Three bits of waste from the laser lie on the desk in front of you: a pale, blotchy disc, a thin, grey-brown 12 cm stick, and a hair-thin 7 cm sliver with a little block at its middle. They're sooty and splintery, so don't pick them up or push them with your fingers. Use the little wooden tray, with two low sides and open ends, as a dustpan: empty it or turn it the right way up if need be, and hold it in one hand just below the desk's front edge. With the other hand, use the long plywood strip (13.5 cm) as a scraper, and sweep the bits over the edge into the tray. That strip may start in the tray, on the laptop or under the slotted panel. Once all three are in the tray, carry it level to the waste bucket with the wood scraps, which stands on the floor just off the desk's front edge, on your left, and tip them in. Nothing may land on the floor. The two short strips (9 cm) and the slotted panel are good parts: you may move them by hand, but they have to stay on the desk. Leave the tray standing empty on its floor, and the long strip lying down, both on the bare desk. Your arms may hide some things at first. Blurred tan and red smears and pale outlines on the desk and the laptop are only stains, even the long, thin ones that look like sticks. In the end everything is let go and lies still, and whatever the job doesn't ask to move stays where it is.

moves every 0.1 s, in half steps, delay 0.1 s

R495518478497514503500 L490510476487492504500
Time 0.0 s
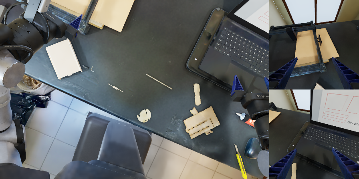C595 R611672252503559580600502495104e600643135 L461669306546557568583500444104e414657205

R488534458491530505500 L482520453475482506500
R476544447489532506500 L482520445472480509500
R475540449492532507500 L483520442472482509500
R476544447490532508500 L484518444472482509500
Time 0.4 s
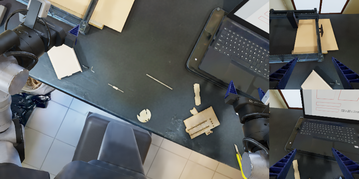C595 R610678244518564575596504474104e593648132 L457673297535571561590494456104e413657206

R477542449490532508500 L482520445472482509500
R477542449490532508500 L482518447472482509500e470472525
R477542449490532508500 L482518447472480509500e463466527
R477542449490532508500 L479522444470482510500
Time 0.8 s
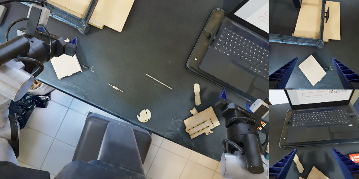C595 R607687233532570564586506450104e581655130 L453678285521585548596492472104e410653210

R476542447490534508500 L481522443470482510500
R476542447490534508500 L482520447472480509500e442436528
R477544449490532508500 L480524446472482509500
R477544449490532508500 L480526447478482509500
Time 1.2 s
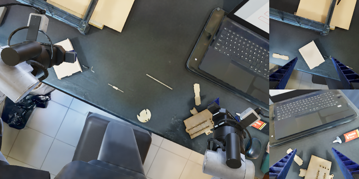C595 R603695222544575549571505429104e570660130 L449682273510595531599494488104e402645215

R478546446490534508500 L484526451482480508500e471462508
R479544448490534508500 L489524455490482508500e477472499
R478544446490534508500e483502499 L492524463496482508500
R485528469493518504500e509498497 L499526466504482507500
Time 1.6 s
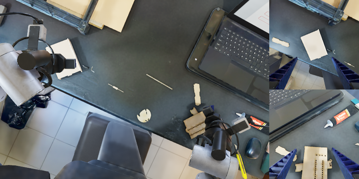C595 R600704211550580532550503413104e561662131 L446687264501598522600498503104e397638216

R494510489 L504526469511482507500e486490490
L510526472516484505500e482482491
L508524479521486508500
L514526479526486508500
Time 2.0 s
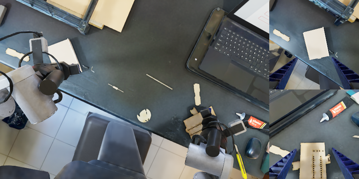C595 R598706208551582527546501411104e562661130 L447691260492594532598502518104e395638214

Re519496500 L518528479530486507500e518524496
Re521496499 L515520480516494503500e507504508
L512514485513498502500
L509510495522492503500
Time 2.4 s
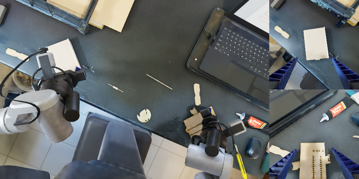C595 R598706208551582527546501411104e564661130 L449696258484587546596503527104e398642213

L513516483518492503500
L509510489509496501500e506506498
L505510490505496503500e522538446
L503508497512494504500
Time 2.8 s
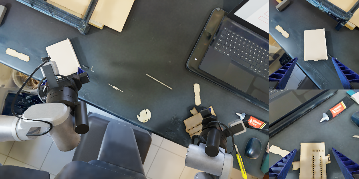C595 R598706208551582527546501411104e564661130 L451698257481581556595501531104e401646209

L499518484509488501500e532540432
L505514490511492503500e528528451
L507514489509492503500
L506510492505496503500
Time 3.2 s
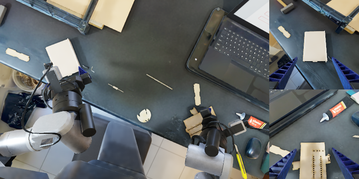C595 R598706208551582527546501411104e564661130 L451699256476575562593499537104e407655196

L503506497e510508473
Re511498501 L500502500e506506475
Re511498501 L497502497
hold
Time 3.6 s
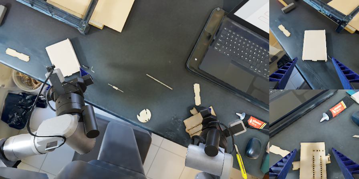C595 R598706208551582527546501411104e565661130 L452701255475574562592500538104e410656192

hold
hold
L499504503
L499508504
L496512506500502500500e506504468
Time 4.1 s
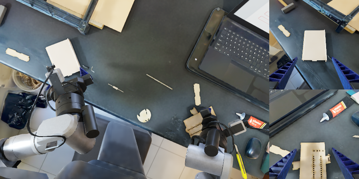C595 R598706208551582527546501411104e566661130 L452701255475574563593499538104e410656191

L496512506e510506459
L492514503
L496512506
L496512506e508504474
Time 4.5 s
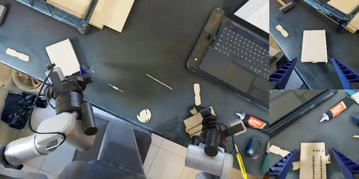C595 R598706208551582527546501411104e566661130 L452703257476574563593499537104e411657187

L496512506500502500500e513504468
L494512502
R501506502 L495512504
R501510504 L496512506
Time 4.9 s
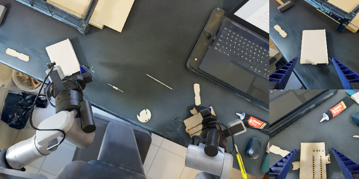C595 R598706208551582528546501411104e566661130 L451705258476574563593499536104e412657183

R501512504 L496512506e510502480
R501508502 L497506503e513504475
R501508502 L496508499
R501512502 L496510501
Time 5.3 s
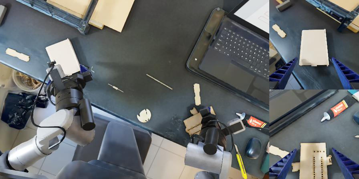C595 R598708208551582528546501411104e566661130 L451707259477574563593499536104e413658181

R501514502 L496514499
R500510500 L497510499
R500510500 L497508499e509502482
R501512502 L500510500e510502480
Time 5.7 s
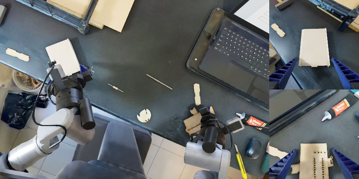C595 R599710209551582528546501411104e566661130 L451709259477574563593499536104e414658180

R501514502 L497514497
R500508500 L496510499
R498508501 L497510499
R499512503e510498499 L497512499
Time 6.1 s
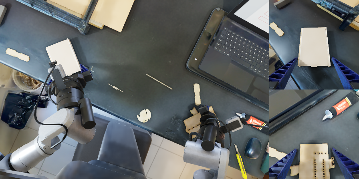C595 R599711209551582528546501411104e566661130 L451710259476574563593499536104e415658178

R500514500e510496499 L497514499
R503512501 L499514498
R500510500 L499514498
R499510498 L499514498
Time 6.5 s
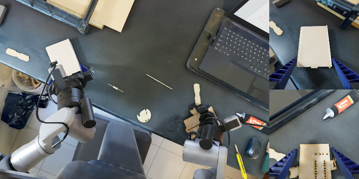C595 R599714210551582528546501411104e567660130 L451713259476574563593499536104e415658178

R499508498 L499510498
R499508498 L499504498
R499508498
R499508498
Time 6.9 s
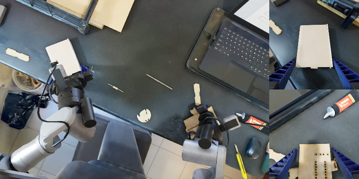C595 R599715210551582528546501411104e567660130 L450714259476574563593499536104e415658178

R500500500 L500500500
hold
hold
hold
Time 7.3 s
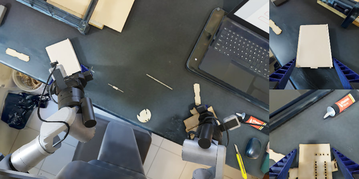C595 R599715210551582528546501411104e567660130 L451714259476574563593499536104e415658178

R500500500500500500495 L500500500500500500495
R500500500500500500495 L500500500500500500495
R500500500500500500494 L500500500500500500494
R500500500500500500494 L500500500500500500494
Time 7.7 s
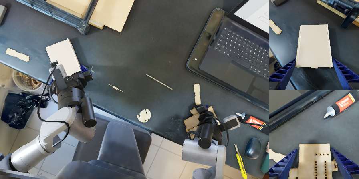C595 R599715210551582528546501411099e566660130 L451714259476574563593499536099e415658178

R500500500500500500494 L500500500500500500494
R500500500500500500494 L500500500500500500494
R500500500500500500494 L500500500500500500494
R500500500500500500494 L500500500500500500494
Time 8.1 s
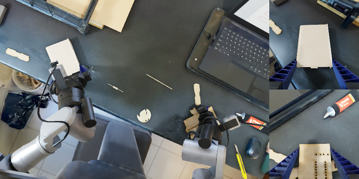C595 R599715210551582528546501411090e566661130 L451714259476574563593499536092e415658178

R500500500500500500494 L500500500500500500495
R500500500500500500494 L500500500500500500495
R500500500500500500494 L500500500500500500507
R500500500500500500495
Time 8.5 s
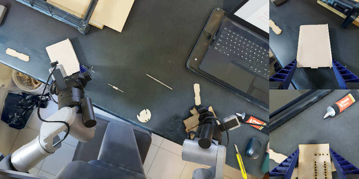C595 R599715210551582528546501411085e566661130 L451714259476574563593499536091e415658178

R500500500500500500495
R500500500500500500507
hold
hold
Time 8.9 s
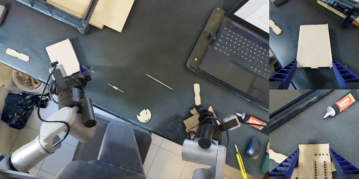C595 R599715210551582528546501411085e567660130 L451714259476574563593499536091e415658178

hold
R508474497500496500500 L501474497485500494500
R513446496500492500500 L501448496471498489500
R538456487501480497500 L507440508471492482500
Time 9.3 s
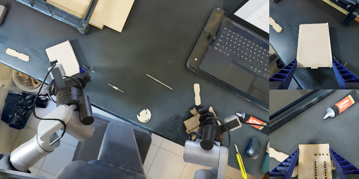C595 R599712209550582528548501412085e568659128 L450712257478580556593501536091e416659180

R557484481501468497500 L514454510472488480500
R570498468499466498500 L514466510480488477500e592536510
R544496479499482498500 L508476512488490489500e694544450
R547498476499482496500 L504488501496488487500
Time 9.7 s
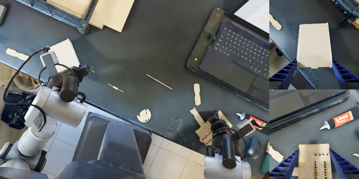C595 R609708206543582539565502424085e578650118 L453703259486591539591496541091e427664186

R525500487500484500500 L511498494496492487500e553504487
R521500487 L496498501
hold
hold
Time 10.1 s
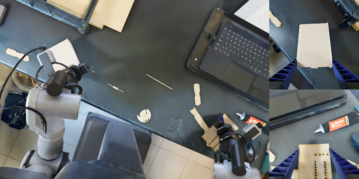C595 R613708204540582542571501429085e582644113 L454703258490592537589492545091e443667181

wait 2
R526500489500484500500 L501502502506502504500
R552502479500468500500 L499506503509506509500
R556514471499476496500 L501510497509508509500e448490482
R533526479497488499500 L500510500512508511500e435488490
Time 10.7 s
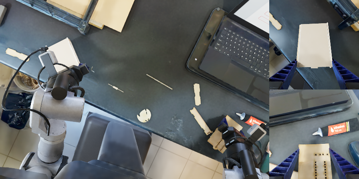C595 R619708203534581548580502440085e587637110 L453703259487590541590493543091e441666178

R511534488 L500512500510510511500
R506534494 L501512497510508511500
R499520498 L500512500510508511500e453488497
R500506500 L501514497509508509500e446486503
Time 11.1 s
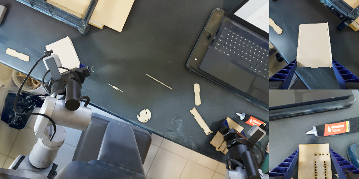C595 R621714201532582548582501443085e588635109 L453705260482585550593497538091e432664176

L500508500506506506500
L503504495
hold
hold
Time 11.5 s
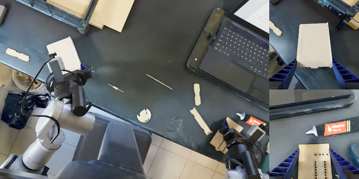C595 R622715201532582548582501443085e588635109 L453706259481582553594499535091e427663176

hold
R498500501500500500515
R498500501500500500515
R500500500500500500509
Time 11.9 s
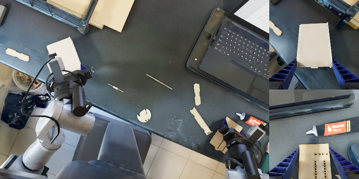C595 R622715201532582548582501443094e588635109 L453706259481582553594499535091e427663176

hold
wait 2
R500476500
R497452499
R489458499502484499495
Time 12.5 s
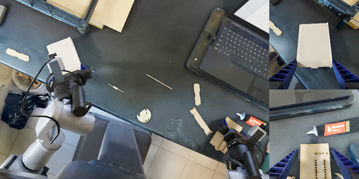C595 R621712201532582548582501443099e589633108 L453706259481582553594499535091e426663176

R480476496502470499495 Le484498516
R477490489502466499494 Le480496517
R473496490502464499494
R473502488499464498494
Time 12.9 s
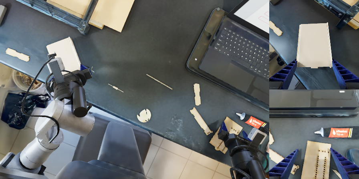C595 R616707201521581556593502462092e593623105 L453706259481582553594499535091e424662178

R473502488499464498494
R470502487500464500494
R472502486500462500494
R472504486500462500494
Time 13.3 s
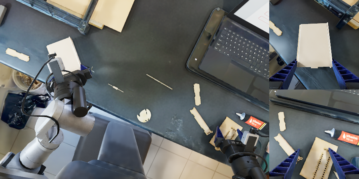C595 R610706200505580560599502489083e600610106 L453706259481582553594499535091e424662178

R474504485498464501494 Le489498510
R474504485498464501494 Le489498510
R473502488500462500494e549432577
R472504486500462500494e545436590
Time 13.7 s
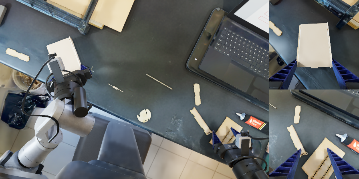C595 R604706199488579560598502517075e610595118 L453706259481582553594499535091e423662179

R474504485499464498494
R474502485499466498494
R480500490500472500494e513482544
R485500494500476500494e507492527
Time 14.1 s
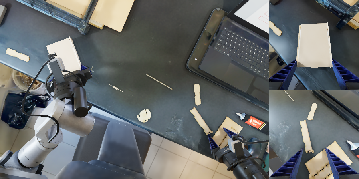C595 R598706197473579556591502542066e616586132 L453706259481582553594499535091e423662179

R495500497500486500494
R496500499500490500494
R491500499500488500494
R489498497502484499494
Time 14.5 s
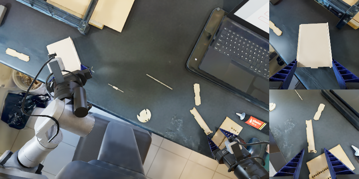C595 R595706196467579552586502552058e617585136 L453706259481582553594499535091e423662179

R491498497502484499494
R492500496500486500494
R497500499500492500494
hold
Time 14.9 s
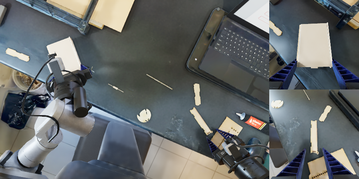C595 R593706196462578549580501561049e617585136 L453706259481582553594499535091e423662179

hold
hold
hold
Le480494521
Le460488543
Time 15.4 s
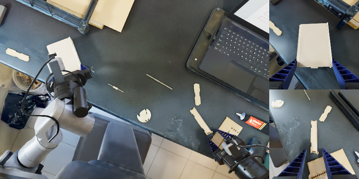C595 R593706196461578549579501561047e617585136 L453706259481582553594499535091e422662180

Le454484553
Le454480558
Le452476564
L496500499e450470571
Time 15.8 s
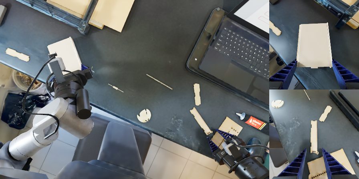C595 R593706196461578549579501561047e617585136 L454706259481582553594499534091e415659189

L494500500e452464577
L492500501e455460580
L489500499e460456583
L489500499e465452583
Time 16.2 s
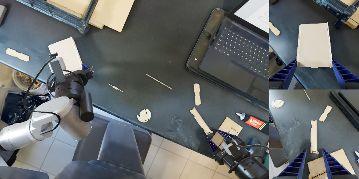C595 R593706196461578549579501561047e617585136 L455706259482583554594498534091e408654200

L489500499e470450586
L487500500e475448584
L485500501e480444585
L485500501e486442585
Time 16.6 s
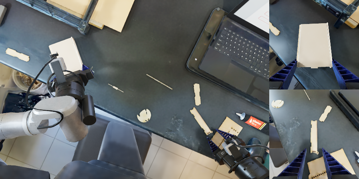C595 R593706196461578549579501561047e617585136 L455706259482583554594498534091e404648212

L485500501e492440585
L485500501e498438583
L486498503e504436581
L484498501e509434579
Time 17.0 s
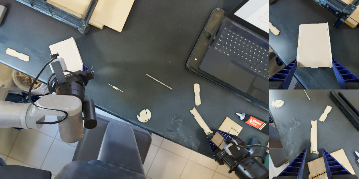C595 R593706196461578549579501561047e617585136 L455706259483583553594498533091e403640224

L484500501e515432577
L484498503e518438568
L482498504
L484498501
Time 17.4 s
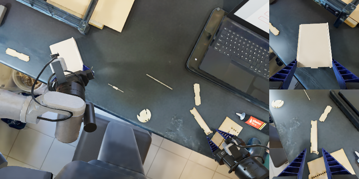C595 R593706196461578549579501561047e617585136 L455706259483583554594499533091e405632234

L487500500
L492500501
L494500500
L496500501
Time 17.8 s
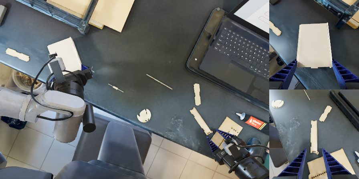C595 R593706196461578549579501561047e617585136 L454706259481582553594499534091e406629237

hold
hold
hold
hold
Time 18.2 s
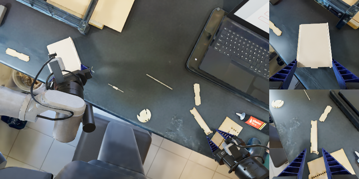C595 R593706196461578549579501561047e617585136 L453706259481582553594499535091e406628237

hold
L504490499487494492500
L508478497473488484500
L516464509474484479500
L517466507472486480500
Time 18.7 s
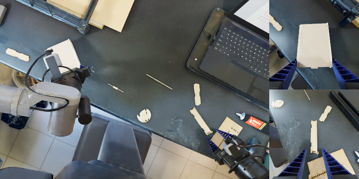C595 R593706196461578549579501561047e617585136 L454704258484590540591498541091e403621238

L515468508473486482500
L514468510473484482500
L514468510473484482500
L512468511475484481500
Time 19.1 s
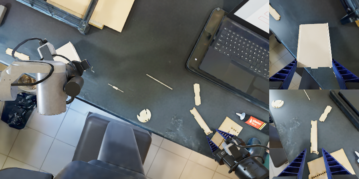C595 R593706196461578549579501561047e617585136 L457698257494598517586497551091e399610238

L511470509474486479500
L511470507472484480500
L509474508473484482500
L511478507472484480500
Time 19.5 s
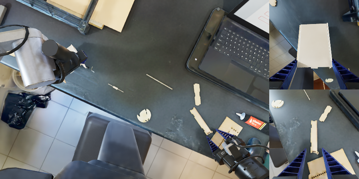C595 R593706196461578549579501561047e617585136 L460692257508600496579496561091e396603237

L510482505474484479500
L510484505474484479500
L512486504475484477500
L512490504475484475500
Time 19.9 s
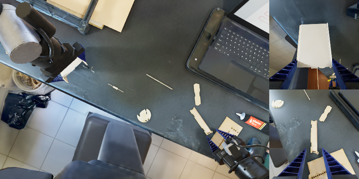C595 R593706196461578549579501561047e617585136 L463688257525594478572497569091e395603236

L513494502477484474500
L513496502477484474500
L513498502478484472500
L513500502478484472500
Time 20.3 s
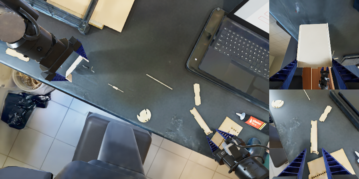C595 R593706196461578549579501561047e617585136 L466685257546582466563496577091e395607235

L513502500478484472500
L515502501478484472500
L515502501478484472500
L515500501478484472500
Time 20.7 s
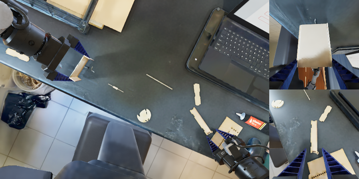C595 R593706196461578549579501561047e617585136 L469685258566564460554497584091e396616233

L513500502478484472500
L513500502480484471500
L500514506489488485500
L486526509496492499500
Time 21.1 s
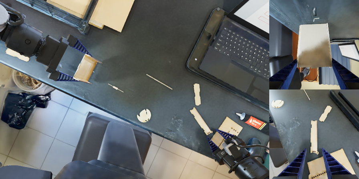C595 R593706196461578549579501561047e617585136 L472685258581544461544500590091e399625232

L473528513504496513500
L463528516509500522500
L456530519513500527500
L457532516514502529500
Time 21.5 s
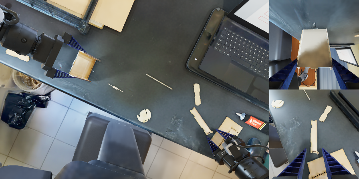C595 R593706196461578549579501561047e617585136 L466690262577553465541500591091e399624232

L460538511512502530500
L463540510512502530500
L467542509512502530500
L472542509514502529500
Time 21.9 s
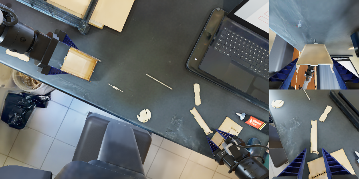C595 R593706196461578549579501561047e617585136 L458698266563572471541501591091e396619232

L477544508514502529500
L478546505514502529500
L484548503513502527500
L488550502511502528500
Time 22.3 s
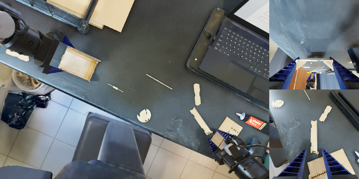C595 R593706196461578549579501561047e617585136 L452708268545587479541500591091e395616233

L496532499508502518500
L503516497504502507500
L501506496
L501502497
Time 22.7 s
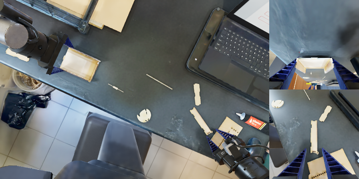C595 R593706196461578549579501561047e617585136 L451713269535592484541500591091e396615233

hold
hold
hold
L499502498500500500514
L499500498500500500513
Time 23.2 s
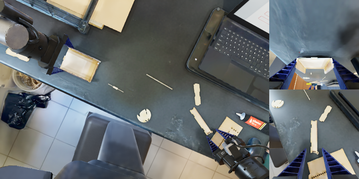C595 R593706196461578549579501561047e617585136 L451713268535592484541500591093e396615233

L501500497500500500509
hold
hold
hold
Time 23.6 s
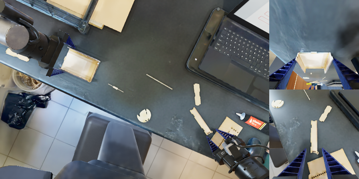C595 R593706196461578549579501561047e617585136 L451714268535592484541500591103e395614233

L497466497
L494430494
L489442485499502496495
L485474473498502494495
L482490470497500497494
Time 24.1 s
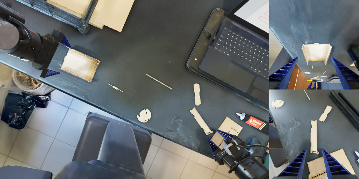C595 R593706196461578549579501561047e617585136 L449704266536592483542500591100e392608231

L487490479499500498494
L492492484499500498494
L493494485499500498494
L494494489499500498494
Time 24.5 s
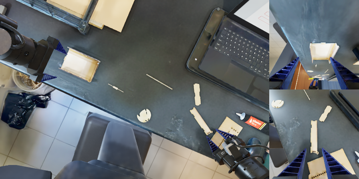C595 R593706196461578549579501561047e617585136 L446702262537591482541501591092e390604228

L495494491499500498494
L495494491499500498494
L495496491499500498494
L496496493499502498494
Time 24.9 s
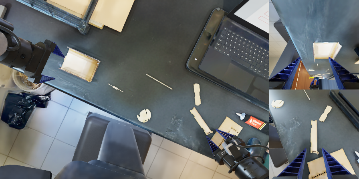C595 R593706196461578549579501561047e617585136 L445702259538591482541501591084e389602227

L499496496499502498494
L500498500500500500494
L500500500500500500494
L500500500500500500494
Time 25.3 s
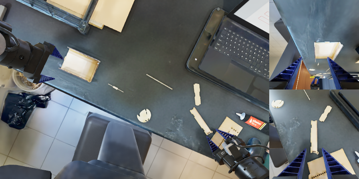C595 R593706196461578549579501561047e617585136 L445701259539590481542501591076e388601227

L500498500500500500494
L500498500500500500494
L502500499500500500494
L502500499500500500494
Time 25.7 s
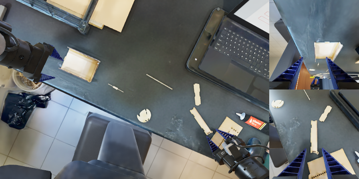C595 R593706196461578549579501561047e617585136 L444701259539590481542501591068e388601227

L501500502500500500494
L501500502500500500494
L501500502500500500494
L501500502500500500494
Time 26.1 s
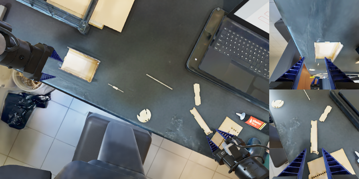C595 R593706196461578549579501561047e617585136 L445701259539590481542501591060e388601227

L500500500500500500494
L500500500500500500494
L500500500500500500494
L500500500500500500494
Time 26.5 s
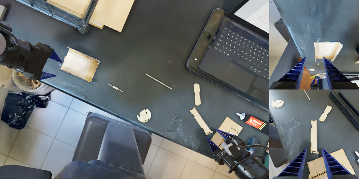C595 R593706196461578549579501561047e617585136 L445701259539590481542501591052e389601227

L500500500500500500494
L500500500500500500494
L500500500500500500494
L500500500500500500494
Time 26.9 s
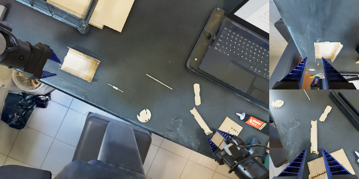C595 R593706196461578549579501561047e617585136 L445701259539590481542501591044e389601227

hold
hold
hold
hold
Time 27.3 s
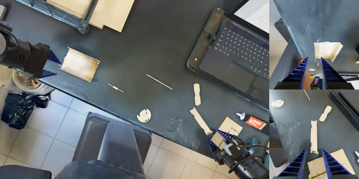C595 R593706196461578549579501561047e617586136 L445701259539590481542501591039e389602227

R500524500 L506528500502498499500
R502548499 L512558498
R504540499 L510550492
R506524500 L503532497
R504522501 L501526502
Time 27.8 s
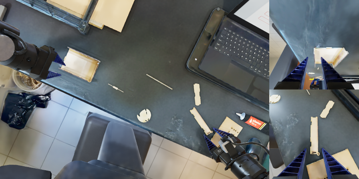C595 R593713196461578549579501561047e618593135 L446709258539590482541500591039e389608227

R502516499 L499518498499498498488
R502506499 L498506501499498498488
R502502499499500498477 L497502499500500500472
R502502499499500498477 L499502498500500500478
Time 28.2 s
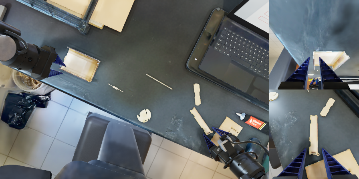C595 R593715196461578549579501561042e618595135 L446712259540590483540500592023e390610227

R501502497499500498486 L501502497500500500490
R501502497499500498495
R501502497499500498495
R501502497500500500495
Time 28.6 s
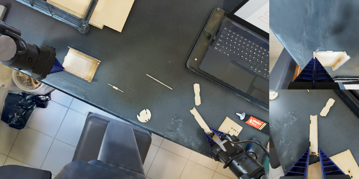C595 R593715196462578549579501561028e618595135 L446712259540590483540500592004e390610227

R501502497498500501473 L499500498500500500496
R501502497 L499498498
R501494497 L496476489
R501484497 L495454478
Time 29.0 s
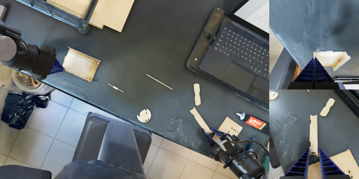C595 R593715196461579548579501561028e618594135 L446711258540590483540500592003e389609227

R494470502 L492466456
R485462507500498500490 L491490435
R482460510 L487500422
R488472508500498500490 L491498448
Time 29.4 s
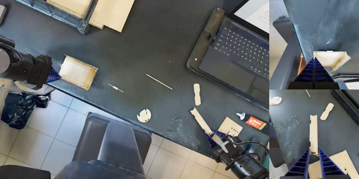C595 R592709197461579548579501561028e618590136 L444706249540590484540499592003e387599223

R468490517500492500490 L491500446
R447500530500490500490 L490500438
R434498541503488501490 L486502420
R455498530502490499490 L491500446
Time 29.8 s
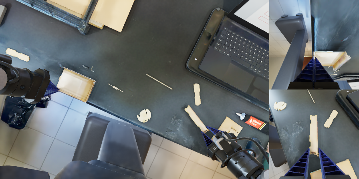C595 R584707201459579546576501565028e619588139 L442707237540590484540499592003e386591221

R460498524500492500490 L491500446
R470500518 L494498468
R456498525500490500490 L490500451
R446502533500488500490 L489500442
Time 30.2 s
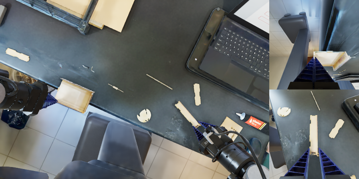C595 R576707206457579544572501569028e620590147 L441707227540590483540499592003e386587220

R454500526500490500490 L490500444
R456500525499492498490 L493500448
R447502530497490499490 L491502442
R430500538497486499490 L491504427
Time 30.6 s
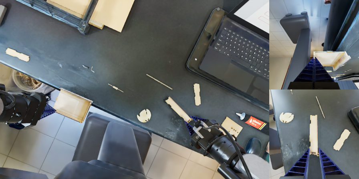C595 R567708211455579542568500573028e621592157 L439707217540590484540499591003e386583220

R447500530500490500490e497518547 L492502450
R447498530501490502490 L513518468
R447502532500490500490 L529536480
R437498540500488500490 L546544480
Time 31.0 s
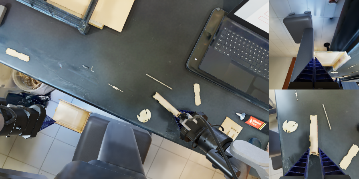C595 R556708217452579537562501578028e619596167 L439710207539590483540500592003e385585218

R460500526500492500490 L535534486e487556487
R459500528502490499490e490524528 L543534490e489562485
R449502536499490498490e485530537 L550536492
R435500540501490502490 L558536496
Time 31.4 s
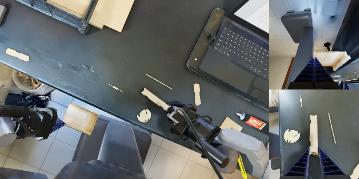C595 R545709223449580533556501583028e617600178 L447717204539590482540500592003e383598215

R459500528502494499490 L537526496
R460500530502494499490 L543514496
R447500537500490500490 L557508494
R440500541500488500490 L573502492
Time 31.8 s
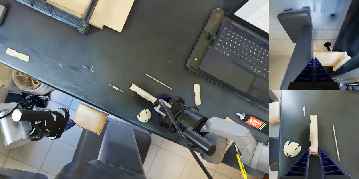C595 R534709229447580530551501586028e612604187 L456722202539590483540500592003e382610211

R462500532502492499490e481522525 L551502496
R468500525502494499490e489526510 L524500503
R470502523500496500490 L506500504
R469500521 L502498506
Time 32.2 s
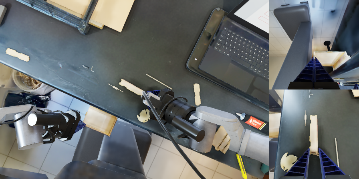C595 R525710235446580527545501589028e607607194 L465723201540590482540500592003e384619208

R479500520502496499490 L502498506
R482498516 L501498504
R485498513500496500490e494516502
R489500510e499520496
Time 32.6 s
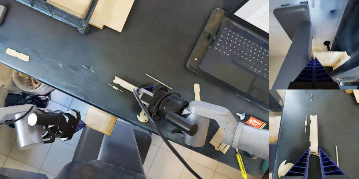C595 R521710238445580525542501591028e604609199 L465723201540590483540500592003e384619208

R489500512
R489500510
R491500509500498500490
R491500509
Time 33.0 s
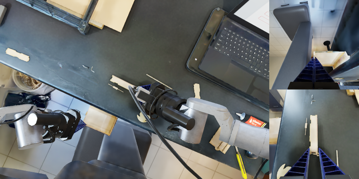C595 R518710239445580524541501591028e603611199 L465723201540590483540500592003e384619208

R496498508e499508498
Re504510492
hold
hold
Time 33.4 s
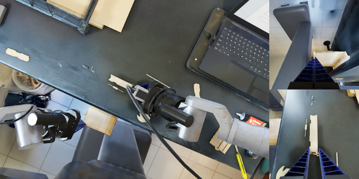C595 R517710240444580524541501591028e602612199 L465723202540590483540500592003e384619208

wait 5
R500506500 L501500502
R500510500
R497512499 L499500503
R497512499 L499500503498500501498
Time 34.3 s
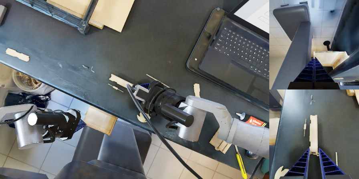C595 R517711240445580524541501591028e602613199 L465722202540590483540500592003e384619208

R497514499500498500490
R499512498e501518491
R499512498e503520489
R499512498 L498502501
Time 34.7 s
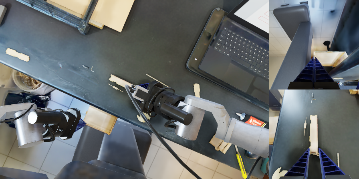C595 R517713240444580524540501592028e602615199 L465722202540590482540500592003e384618209

R500510500 L499502503498502501498
R497506499 L501500504
L502500506
L502500506
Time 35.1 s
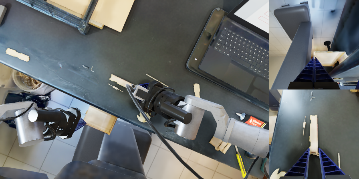C595 R517714240445580524540501591028e602617198 L465723203539590481541501591003e384619210

L503500508
L505500509
R500500500 L500500500
hold
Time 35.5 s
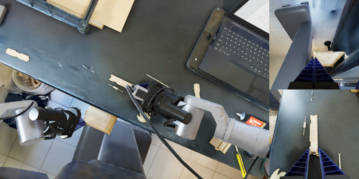C595 R517715240445580524540501591028e602617198 L465723203539590481541502591003e384619210

hold
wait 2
R500502500
R500506500
R496508493
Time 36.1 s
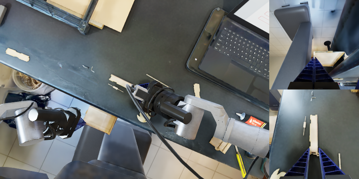C595 R517715240444580524540501591028e602617198 L465723203539590481541501591003e384619210

R492510484
R489508472
R487506460
R485510454
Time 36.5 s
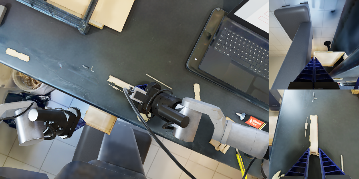C595 R515715238444579525540499592028e602620196 L465723203539590481541501591003e384619210

R485512454
R485514448e504538469
R477510436494498502490e504538469
R471512432492500503490
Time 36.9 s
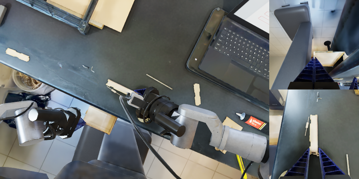C595 R513715234445579526540498592028e603623193 L465723203539590481541501591003e384619210

R477522432e499546466
R472510429492498503490
R464526398492500501490e497562453
R460518410491498503490e494554458
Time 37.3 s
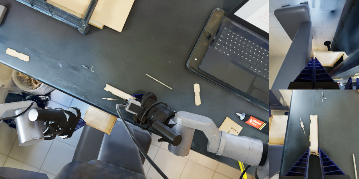C595 R510715227444579526540498592028e603627190 L465723203539590481541501591003e384619210

R488522445e496546461
R484518440492502501490e494534470
R484518438490502501490
R502520461494502496490
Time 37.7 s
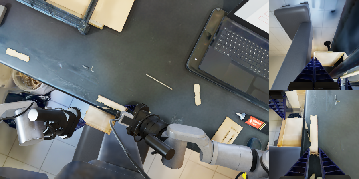C595 R505715219442578525539499592028e602634185 L465723203539590481541501591003e384619210

R500524456494502496490e496522480
R497516454491500497490
R498530444490502495490e493526479
R491520453491500499490
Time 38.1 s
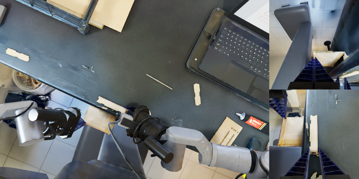C595 R504715218443578526539498592028e602635184 L465723203539590481541501591003e384619210

R500500500500500500490
R500500500
R504510501
R505506503
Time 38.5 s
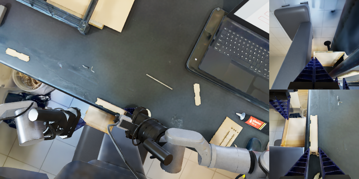C595 R503715217442578526539498592028e601635184 L465723203539590481541501591003e384619210

R504502505
R505502503
R503502501
R503502501
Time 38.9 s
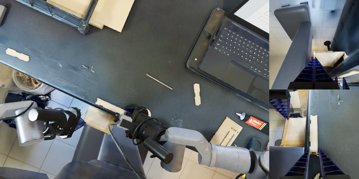C595 R503715217442578525539499592028e602635184 L465723203539590481541501591003e384619210

R508490512
R514480523
R530476539502502499490 L509500495
R542478545 L518500490
R540486537 L518498490
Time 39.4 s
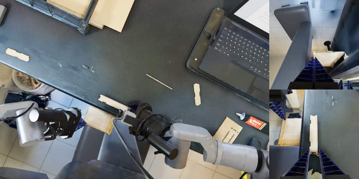C595 R508712221443578525540499592028e604630186 L466723203539590481541501591003e384620210

R547492528501504497490 L514498491
R559496520497506499490 L516500491
R569498523499506498490 L520500489
R541498516e518480484 L512500492
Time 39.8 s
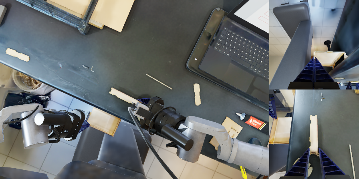C595 R519710227444579527542499591028e609621185 L469722201539590481541501591003e385623208

R542500513500504500490 L518500490
R556498517 L527500485
R573500524499506498490 L536500482
R541498516 L522500489
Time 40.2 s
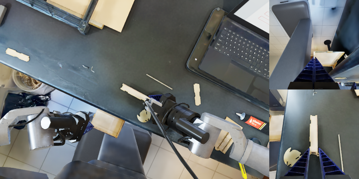C595 R530710231445579528545499590028e612615182 L474722199539590482541501591003e387627206

R540498514500504500490 L522500489
R554496518498504501490 L527502485
R576500525499506498490 L536498482
R544498517e507484489 L522498489
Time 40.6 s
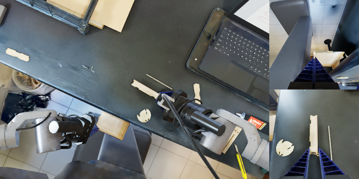C595 R540710234446579529547500588028e614608182 L479722196539590482541501591003e389633204

R547500514499504498490e508490485 L520500489
R554498518498506501490 L527502485
R574498526499508498490 L534500482
R543498515 L522500489
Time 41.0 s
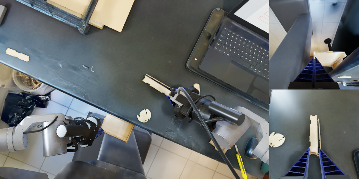C595 R551710237447580530550501587028e616604180 L484722194539590482541501591003e392638202

R543502515e508514474 L522500489
R547504514500504500490e508522468 L525500485
R555504520500508500490 L527500485
R538502513 L520500489
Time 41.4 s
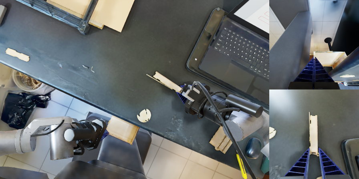C595 R561710240448580531552500586028e617605176 L489722192540590482541501591003e396643201

R524500509 L510502492
R509512503 L511502494
R500520500 L515502493
R497520499e497528492 L516502492
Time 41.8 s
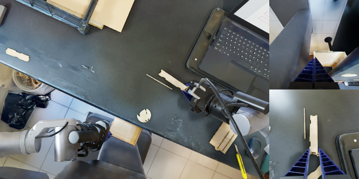C595 R566712242449580531552500585028e617607174 L492722190540590481541501591003e398646200

R498514501e498528488 L513502494
R498508501 L511502496
L511502496
L511502496
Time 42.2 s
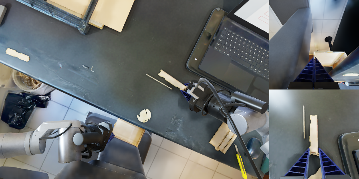C595 R566714242449580532553500585028e617611173 L495722189539590481541501591003e400649199

L511502496
L510500499
L506500500
Re500508494
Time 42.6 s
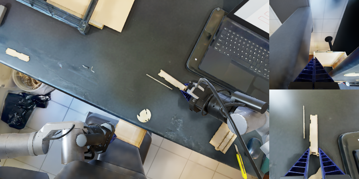C595 R566714242449580531553500585028e617611173 L497722188539590481541502591003e402650198

Re500508494
hold
hold
hold
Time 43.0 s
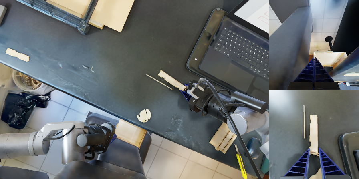C595 R565715242449580531553500585028e617612172 L497722188539590481541502591003e402650198

hold
R494500496500502500490
R488502489
R483502480499500503490
R484500478
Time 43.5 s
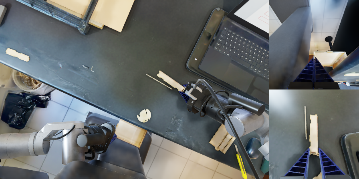C595 R564715240449580532553501585028e617611172 L497722188539590481541501591003e402650198

R482500470
R478500465
R475500462500496500490e504500480
R475500462e504504480
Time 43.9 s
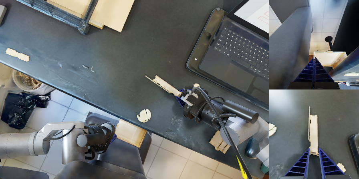C595 R560715235448580532553501585028e618610170 L497722188539590481541501591003e402650198

R477500461500498500490
R476500460501496502490
R476500460
R477500463498498501490
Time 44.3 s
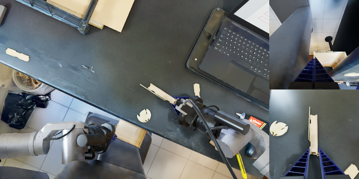C595 R555715227447579531551501586028e619611166 L497722188539590481541501591003e402650198

R477500461498496501490
R479500461
R479500461500496500490
R479500461
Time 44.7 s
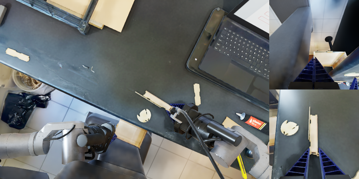C595 R550715220446579529549501587028e619611163 L497722188539590481541501591003e402650198

R479500463500496500490
R479500461
R479500461498498501490
R480498460498496501490
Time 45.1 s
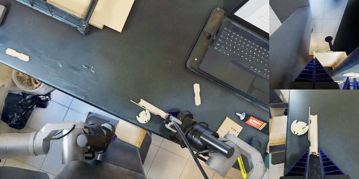C595 R546715212446579528547501588028e619613158 L497722188539590481541501591003e402650198

R481498462
R481500462500496500490
R481500462500494500490
R484500465499494498490
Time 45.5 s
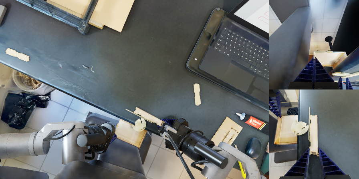C595 R541715205445579526544501590028e619614154 L497722188539590481541501591003e402650198

R486500471
R493498485
R494498487
R494500487
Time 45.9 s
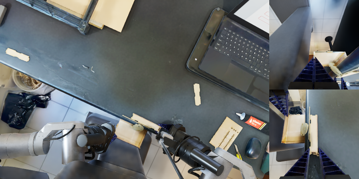C595 R539715200445579525542501591028e618615152 L497722188539590481541501591003e402650198

R495500485500498500490
R496500489
R496500489
R494500487
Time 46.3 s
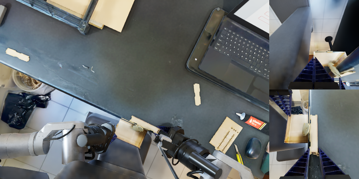C595 R538715197444579524541501591028e618616150 L497722188539590481541501591003e402650198

R494500489
R497500492
R499498496
hold
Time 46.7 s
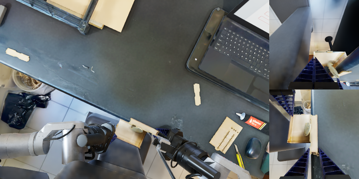C595 R537715195444579524541501591028e618616149 L497722188539590481541501591003e402650198

hold
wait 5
R503500508
R506498513
R508498518
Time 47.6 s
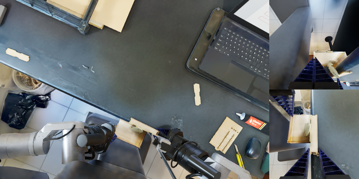C595 R537714196444579524541501591028e618616149 L497722188539590481541501591003e402650198

R507498521
R504500526 L501496502
R501500527 L501494502
R502500518 L501494502
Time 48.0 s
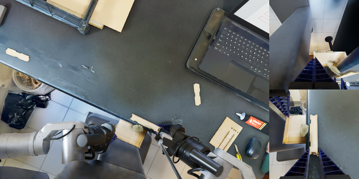C595 R538714200444580524541501591028e618615152 L497722188539590481541501591003e402650198

R503502514 L501494502
R501502515500498500490 L501492502
R499500517 L499492503
R501500515 L499494503
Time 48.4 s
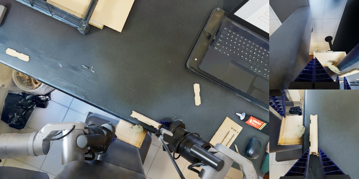C595 R539714203444580524541501591028e618616155 L497721188539590481541501591003e402650198

R500502506 L499492503
L499490503
L501488502
L501490502
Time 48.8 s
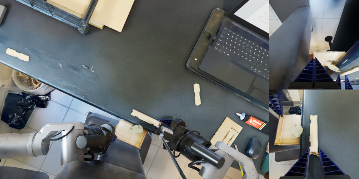C595 R539714205444580524541501591028e618616156 L497720188539590481541501591003e402650199

L501494502
L499496503
L499498503
L501498502
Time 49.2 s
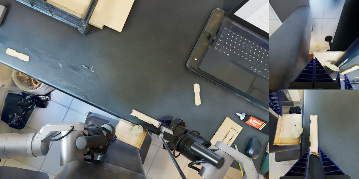C595 R539714205444580524541501591028e618616156 L497719188539590481541501591003e402650199

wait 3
R499500496 L501496502
R495502491 L501496502
R494502489 L501496502
R494500489
R494500489
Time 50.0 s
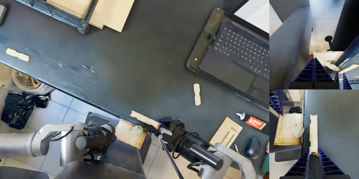C595 R538715203444579524540501592028e618616155 L497718188539590481541501591003e402650199

R494502489
R494500489
R496500487
R496500487
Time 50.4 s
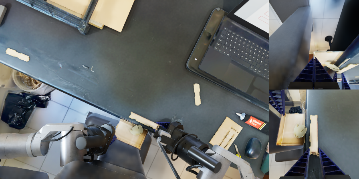C595 R537715201444579524540501592028e618617153 L497718188539590481541501591003e402650199

R496500489
R496500489
R496500489
R496500489
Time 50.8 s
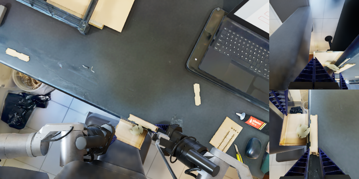C595 R536715199444579524540501592028e618618152 L497718188539590481541501591003e402650199

R496500487
R496500487
R496500489
R496500489
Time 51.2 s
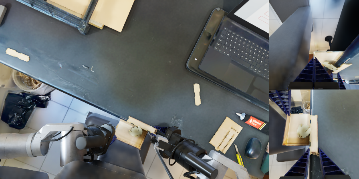C595 R535715197444579524540501592028e617618150 L497718188539590481541501591003e402650199

R496500489
R496500487
R496500487
R496500489
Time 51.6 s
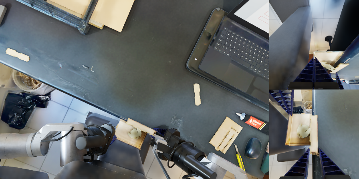C595 R534715195444579524540501592028e617619149 L497718188539590481541501591003e402650199

R500500494
hold
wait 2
R512492523
R525482549
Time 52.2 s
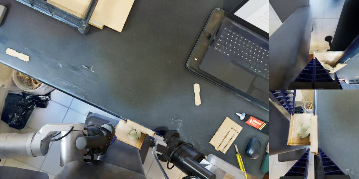C595 R534715195444579524541502591028e617618149 L497718188539590481541501591003e402650199

R533488567503500501490
R533498567
R527510550502502499490 L491500503
R515516533 L478500505
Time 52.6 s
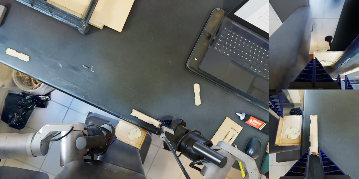C595 R539713206443579524541502591028e619614156 L497718188539590481541501591003e401649199

R506514511 L466500505
R501504504 L459502503
R498500501501500502514 L446502503
R498500501501500502505 L435502501
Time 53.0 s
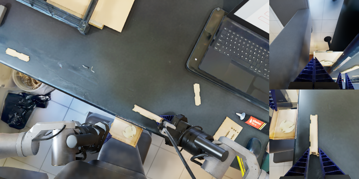C595 R540715209443578525542501591029e618615158 L490717190540590482541500591003e396643200

R502502499500500500521 L427504503
R502500499499500498515 L425504504
R500500500500500500510 L444504502
R499486503 L442508504497498503498
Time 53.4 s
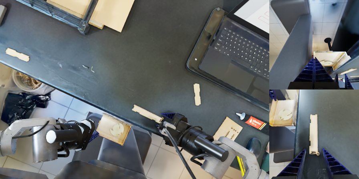C595 R541715209443578525542501591049e619615158 L478718193540590482541500591003e387629203

R502476499 L434508509
R500470500 L420512514
R498480501 L449508504
R514468504 L447508505497498503498
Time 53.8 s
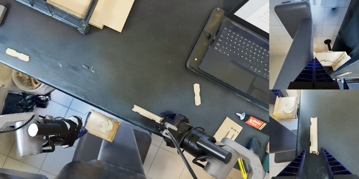C595 R540711209443578525542502591050e619611158 L466718196540590482540500592003e383616206

R530450507 L437506508496496501498
R535440511 L418512513499496504498
R521462508 L444508504
R528466510 L444508502
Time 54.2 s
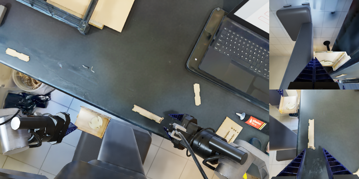C595 R546702210443578525542502591050e621601156 L455719200541590483538500592003e382606210

R540456508 L435506507
R554450516 L419512516497498505498
R537468511 L444510510
R517488507 L453508505
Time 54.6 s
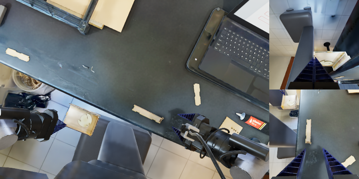C595 R553693212442578525541502591050e621592153 L444720203541590483538501593003e383599215

L461504503
L448508507499496504498
L458506506
L443506506
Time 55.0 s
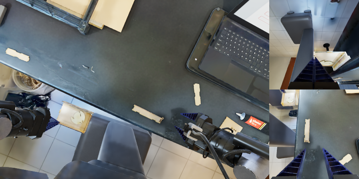C595 R554692212443578525542502591050e621591152 L437721205541590484537500593003e383597215

L457504504
L441508507497494503498
L433506508498494501498
L420510512499494503498
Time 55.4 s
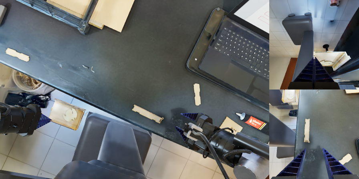C595 R555692212443578525542502591050e621591152 L428721208541590484536500593003e382595212

L423508509499490503498
L420510508499486503498
L437508500497488503498
L437510500497482503498
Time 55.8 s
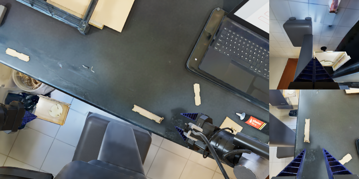C595 R555692212443578525542502591050e621591152 L414723211541590487529500596003e380596206

L432510497498476501498
L427512489498468501498
L434512486498464501498
L439514482499462503498
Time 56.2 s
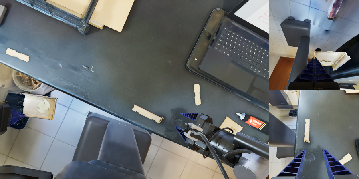C595 R555692212443578525542502591050e621591152 L402725212544590495511500599003e379600200

L441514482499462503498
L447512480498460501498
L448512484498460501498
L453514484498462501498e506528441
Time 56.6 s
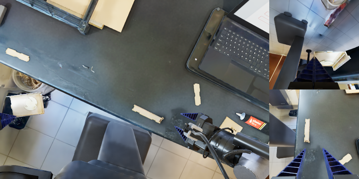C595 R555692212443578525542502591050e621591152 L392728210543590507483500599003e379604190

L454514484499462503498e508528441
L458514487499460503498
L461514485498460501498
L466516486500462500498
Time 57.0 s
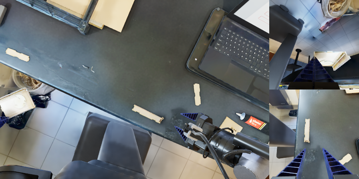C595 R555692212443578525542502591050e621591152 L384731208539590518457501590003e380610180

L468516487500462500498e515526455
L473516488498460501498e516524454
L474516492498460501498
L475516489498462501498
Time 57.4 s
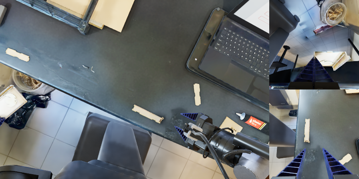C595 R555692212443578525542502591050e621591152 L378734208532590528433501575003e383615173

L475518489500462500498
L477518487500462500498e519520462
L477518487498462501498e521520461
L476514491501460502498
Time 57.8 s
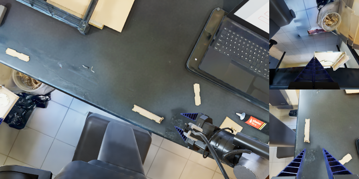C595 R555692212443578525542502591050e621591152 L374738207524590536415501553003e386618167

L478516491500462500498
L488510489497478499498
L486510490498480501498
L489512491500476500498e515512480
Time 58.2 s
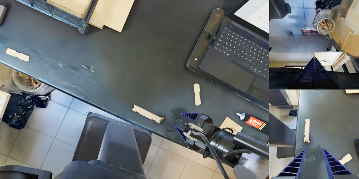C595 R555692212443578525542502591050e621591152 L369740206515590540406500534003e388621163

Re500508494 L490512489499476498498
Re500508494 L491504492500488500498
L491504492498488501498
L491508491498484501498
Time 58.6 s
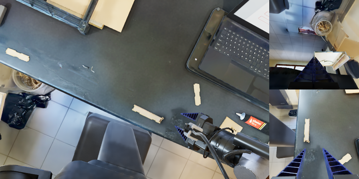C595 R555692212443578525542501591050e621591151 L367742206509590542402500521003e390623160

L494510487497482499498
L494510487499482498498
L495508491500488500498e512510485
L497504492498494501498
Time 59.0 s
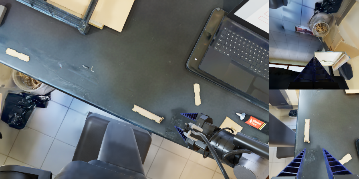C595 R555692212443578525542501591050e621592151 L366744205505590543400500510003e391623159

hold
L500500494
L499500490
L499500490
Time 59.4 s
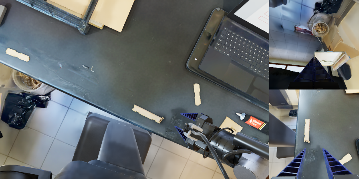C595 R555692212443578525542501591050e621592151 L366744206504590543400500508003e392624158

L500500494
hold
hold
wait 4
L498522501484500501498
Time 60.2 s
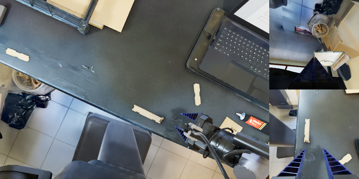C595 R555692212443578525542502591050e621592151 L365744205504591542400500508003e391624160

L497542503467500503498
L503536514469504502498
L505528509473504501498
L504514505479502501498
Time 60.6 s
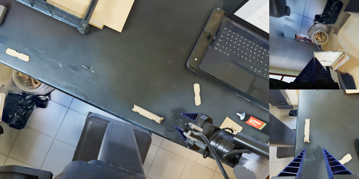C595 R555692212443578525542502591050e621592151 L365750205502597524400501507003e385621172

L503500509486504503498
L504496505486502503498
L504496507485502501498
L503496509487502500498
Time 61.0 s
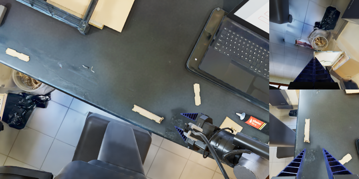C595 R555692212443578525542502591050e621592151 L365750206501599512400500507003e381618184

L503494509487502500498
L503494509488502502498
L502492512488502502498
L503492509487502500498
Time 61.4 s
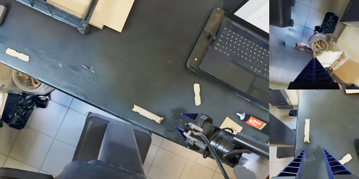C595 R555692212443578525542502591050e621592151 L365749207500600502400500507003e381615195

L504490511487502500498
L504492511485502501498
L504492513485502501498
L501488516484502501498
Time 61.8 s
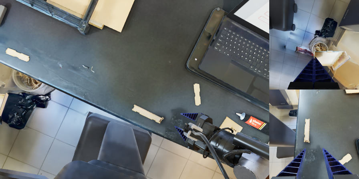C595 R555692212443578525542502591050e621592151 L365747208500600492400501507003e382613206

L500484519482502502498
L499482523480504503498
L502482525478504503498
L500490519488504502498
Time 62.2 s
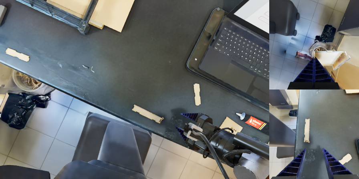C595 R555692212443578525542502591050e621592151 L366744211499597477400500507003e385612217

L498498513
hold
hold
hold
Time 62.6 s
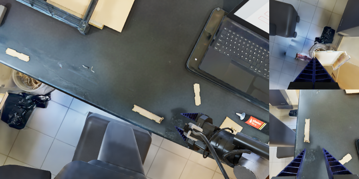C595 R555692212443578525542502591050e621592151 L365743212498596474400500508003e386611219

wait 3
L504492501511512494498
L509484497520524491498
L507478489522526491498
L513480489523526488498
L508478491524524490498
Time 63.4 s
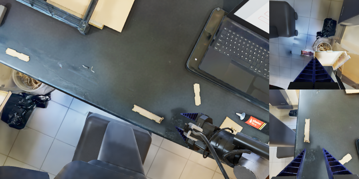C595 R555692212443578525542502591050e621592151 L368740212501599488404505526003e382606212

L505478490522524491498
L508478491524526490498
L508478493524526490498
L508476493523524488498
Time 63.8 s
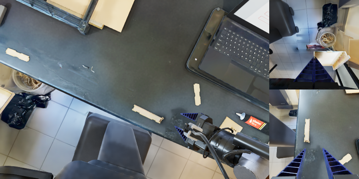C595 R555692212443578525542502591050e621592151 L370736211509600504412506547003e379603196

L507476496523526488498e504508406
L506474498520528491498e507506420
L508468504518526492498
L517464507516530491498
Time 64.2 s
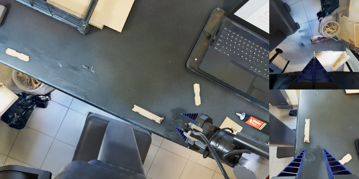C595 R555692212443578525542502591050e621592151 L373731210519597516424504565003e379603180

L520462504514532491498
L524456509512534492498
L528452510508534493498
L536448513506536494498
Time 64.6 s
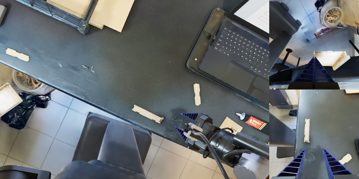C595 R555692212443578525542502591050e621592151 L377722211530593519442502582003e380600176

L539446516504538494498
L541444516502538493498
L542444518502540493498
L548454524503536495498
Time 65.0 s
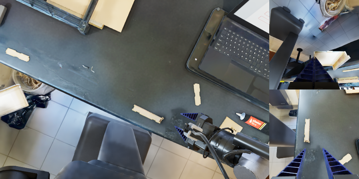C595 R555692212443578525542502591050e621592151 L385711214539591513466501594003e379592180

L553464533503532497498e501472527
L539480523501522497498e501484516
L542490530499514498498
L551496538500516500498
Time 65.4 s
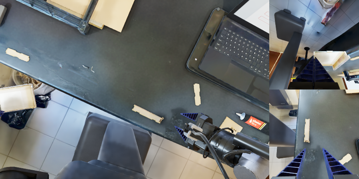C595 R555692212443578525542502591050e621592151 L394705219543590506485501599003e380587186

L561494549502520499498
L536496526499510498498
L536498526499510498498
L546502537500512500498
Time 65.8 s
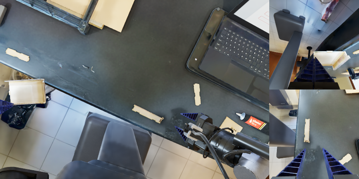C595 R555692212443578525542502591050e621592151 L402704226543590502494501600003e380585194

L561500549502516499498
L542500532500512500498
L542500530500512500498
L549500539500514500498e509506546
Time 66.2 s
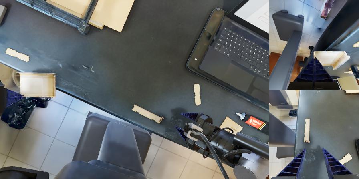C595 R555692212443578525542502591050e621592151 L412704234543590498503500600003e381584204

L561498549500516500498e515504558
L540498533500512500498
L540498533500512500498
L546500535500512500498
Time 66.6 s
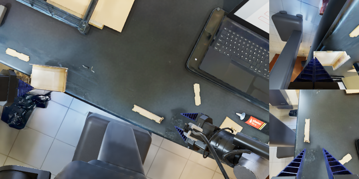C595 R555692212443578525542502591050e621592151 L421704241543590494512501599003e383585213

L532498534502510499498
L539498534501510497498
L530500528500508500498
L542504539504510499498
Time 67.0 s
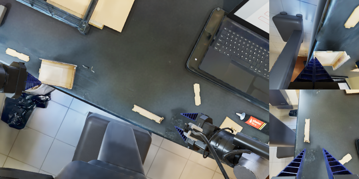C595 R555692212443578525542502591050e621592151 L428704247542590490519501598003e384590216

L545514540502512499498
L536524532501508497498
L513536515
L500532500
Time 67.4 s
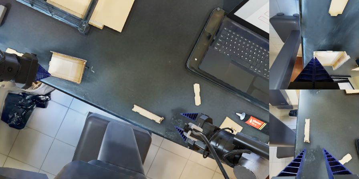C595 R555692212443578525542502591050e621592151 L435708253542590489526500597003e384601217

L501520502
L501510504500500500515
L500504500500500500515
L500500500500500500511
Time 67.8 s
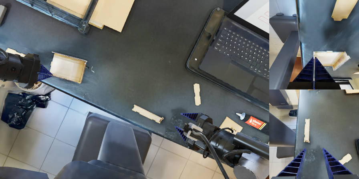C595 R555692212443578525542502591050e621592151 L435712253542590488525501597010e384606217

hold
hold
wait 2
L500500500500500500526
L500500500500500500526
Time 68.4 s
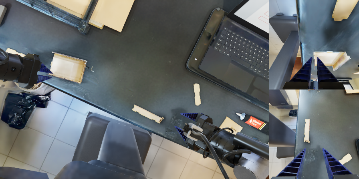C595 R555692212443578525542502591050e621592151 L435712253542590488525501597022e384606217

L500500500500500500515
hold
hold
hold
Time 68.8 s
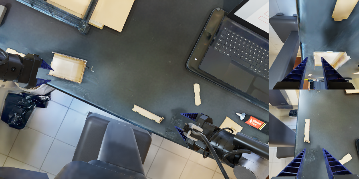C595 R555692212443578525542502591050e621592151 L435712253542590488525501597042e384605217

hold
L500496500
L500492500
L494448502
L491404505
L475390515
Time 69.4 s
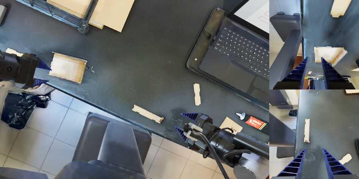C595 R555692212443578525542502591050e621592151 L434704253543590488525501597042e385598218

L468412506
L469446508
L475480500
L488496502
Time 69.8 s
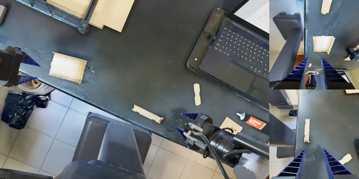C595 R555692212443578525542502591050e621592151 L430688256543590488526500597042e392575225

hold
hold
hold
hold
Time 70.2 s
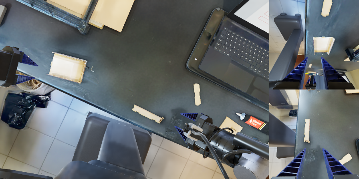C595 R555692212443578525542502591050e621592151 L429688256542590488525501597042e393574225

hold
hold
hold
hold
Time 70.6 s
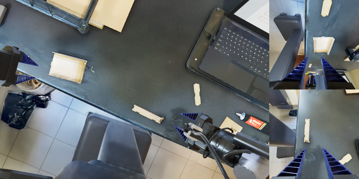C595 R555692212443578525542502591050e621592151 L429688256542590488525501597042e393574225

hold
hold
hold
hold
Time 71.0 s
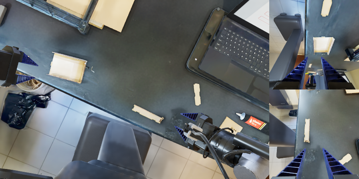C595 R555692212443578525542502591050e621592151 L429688256542590488525501597042e393574225

done
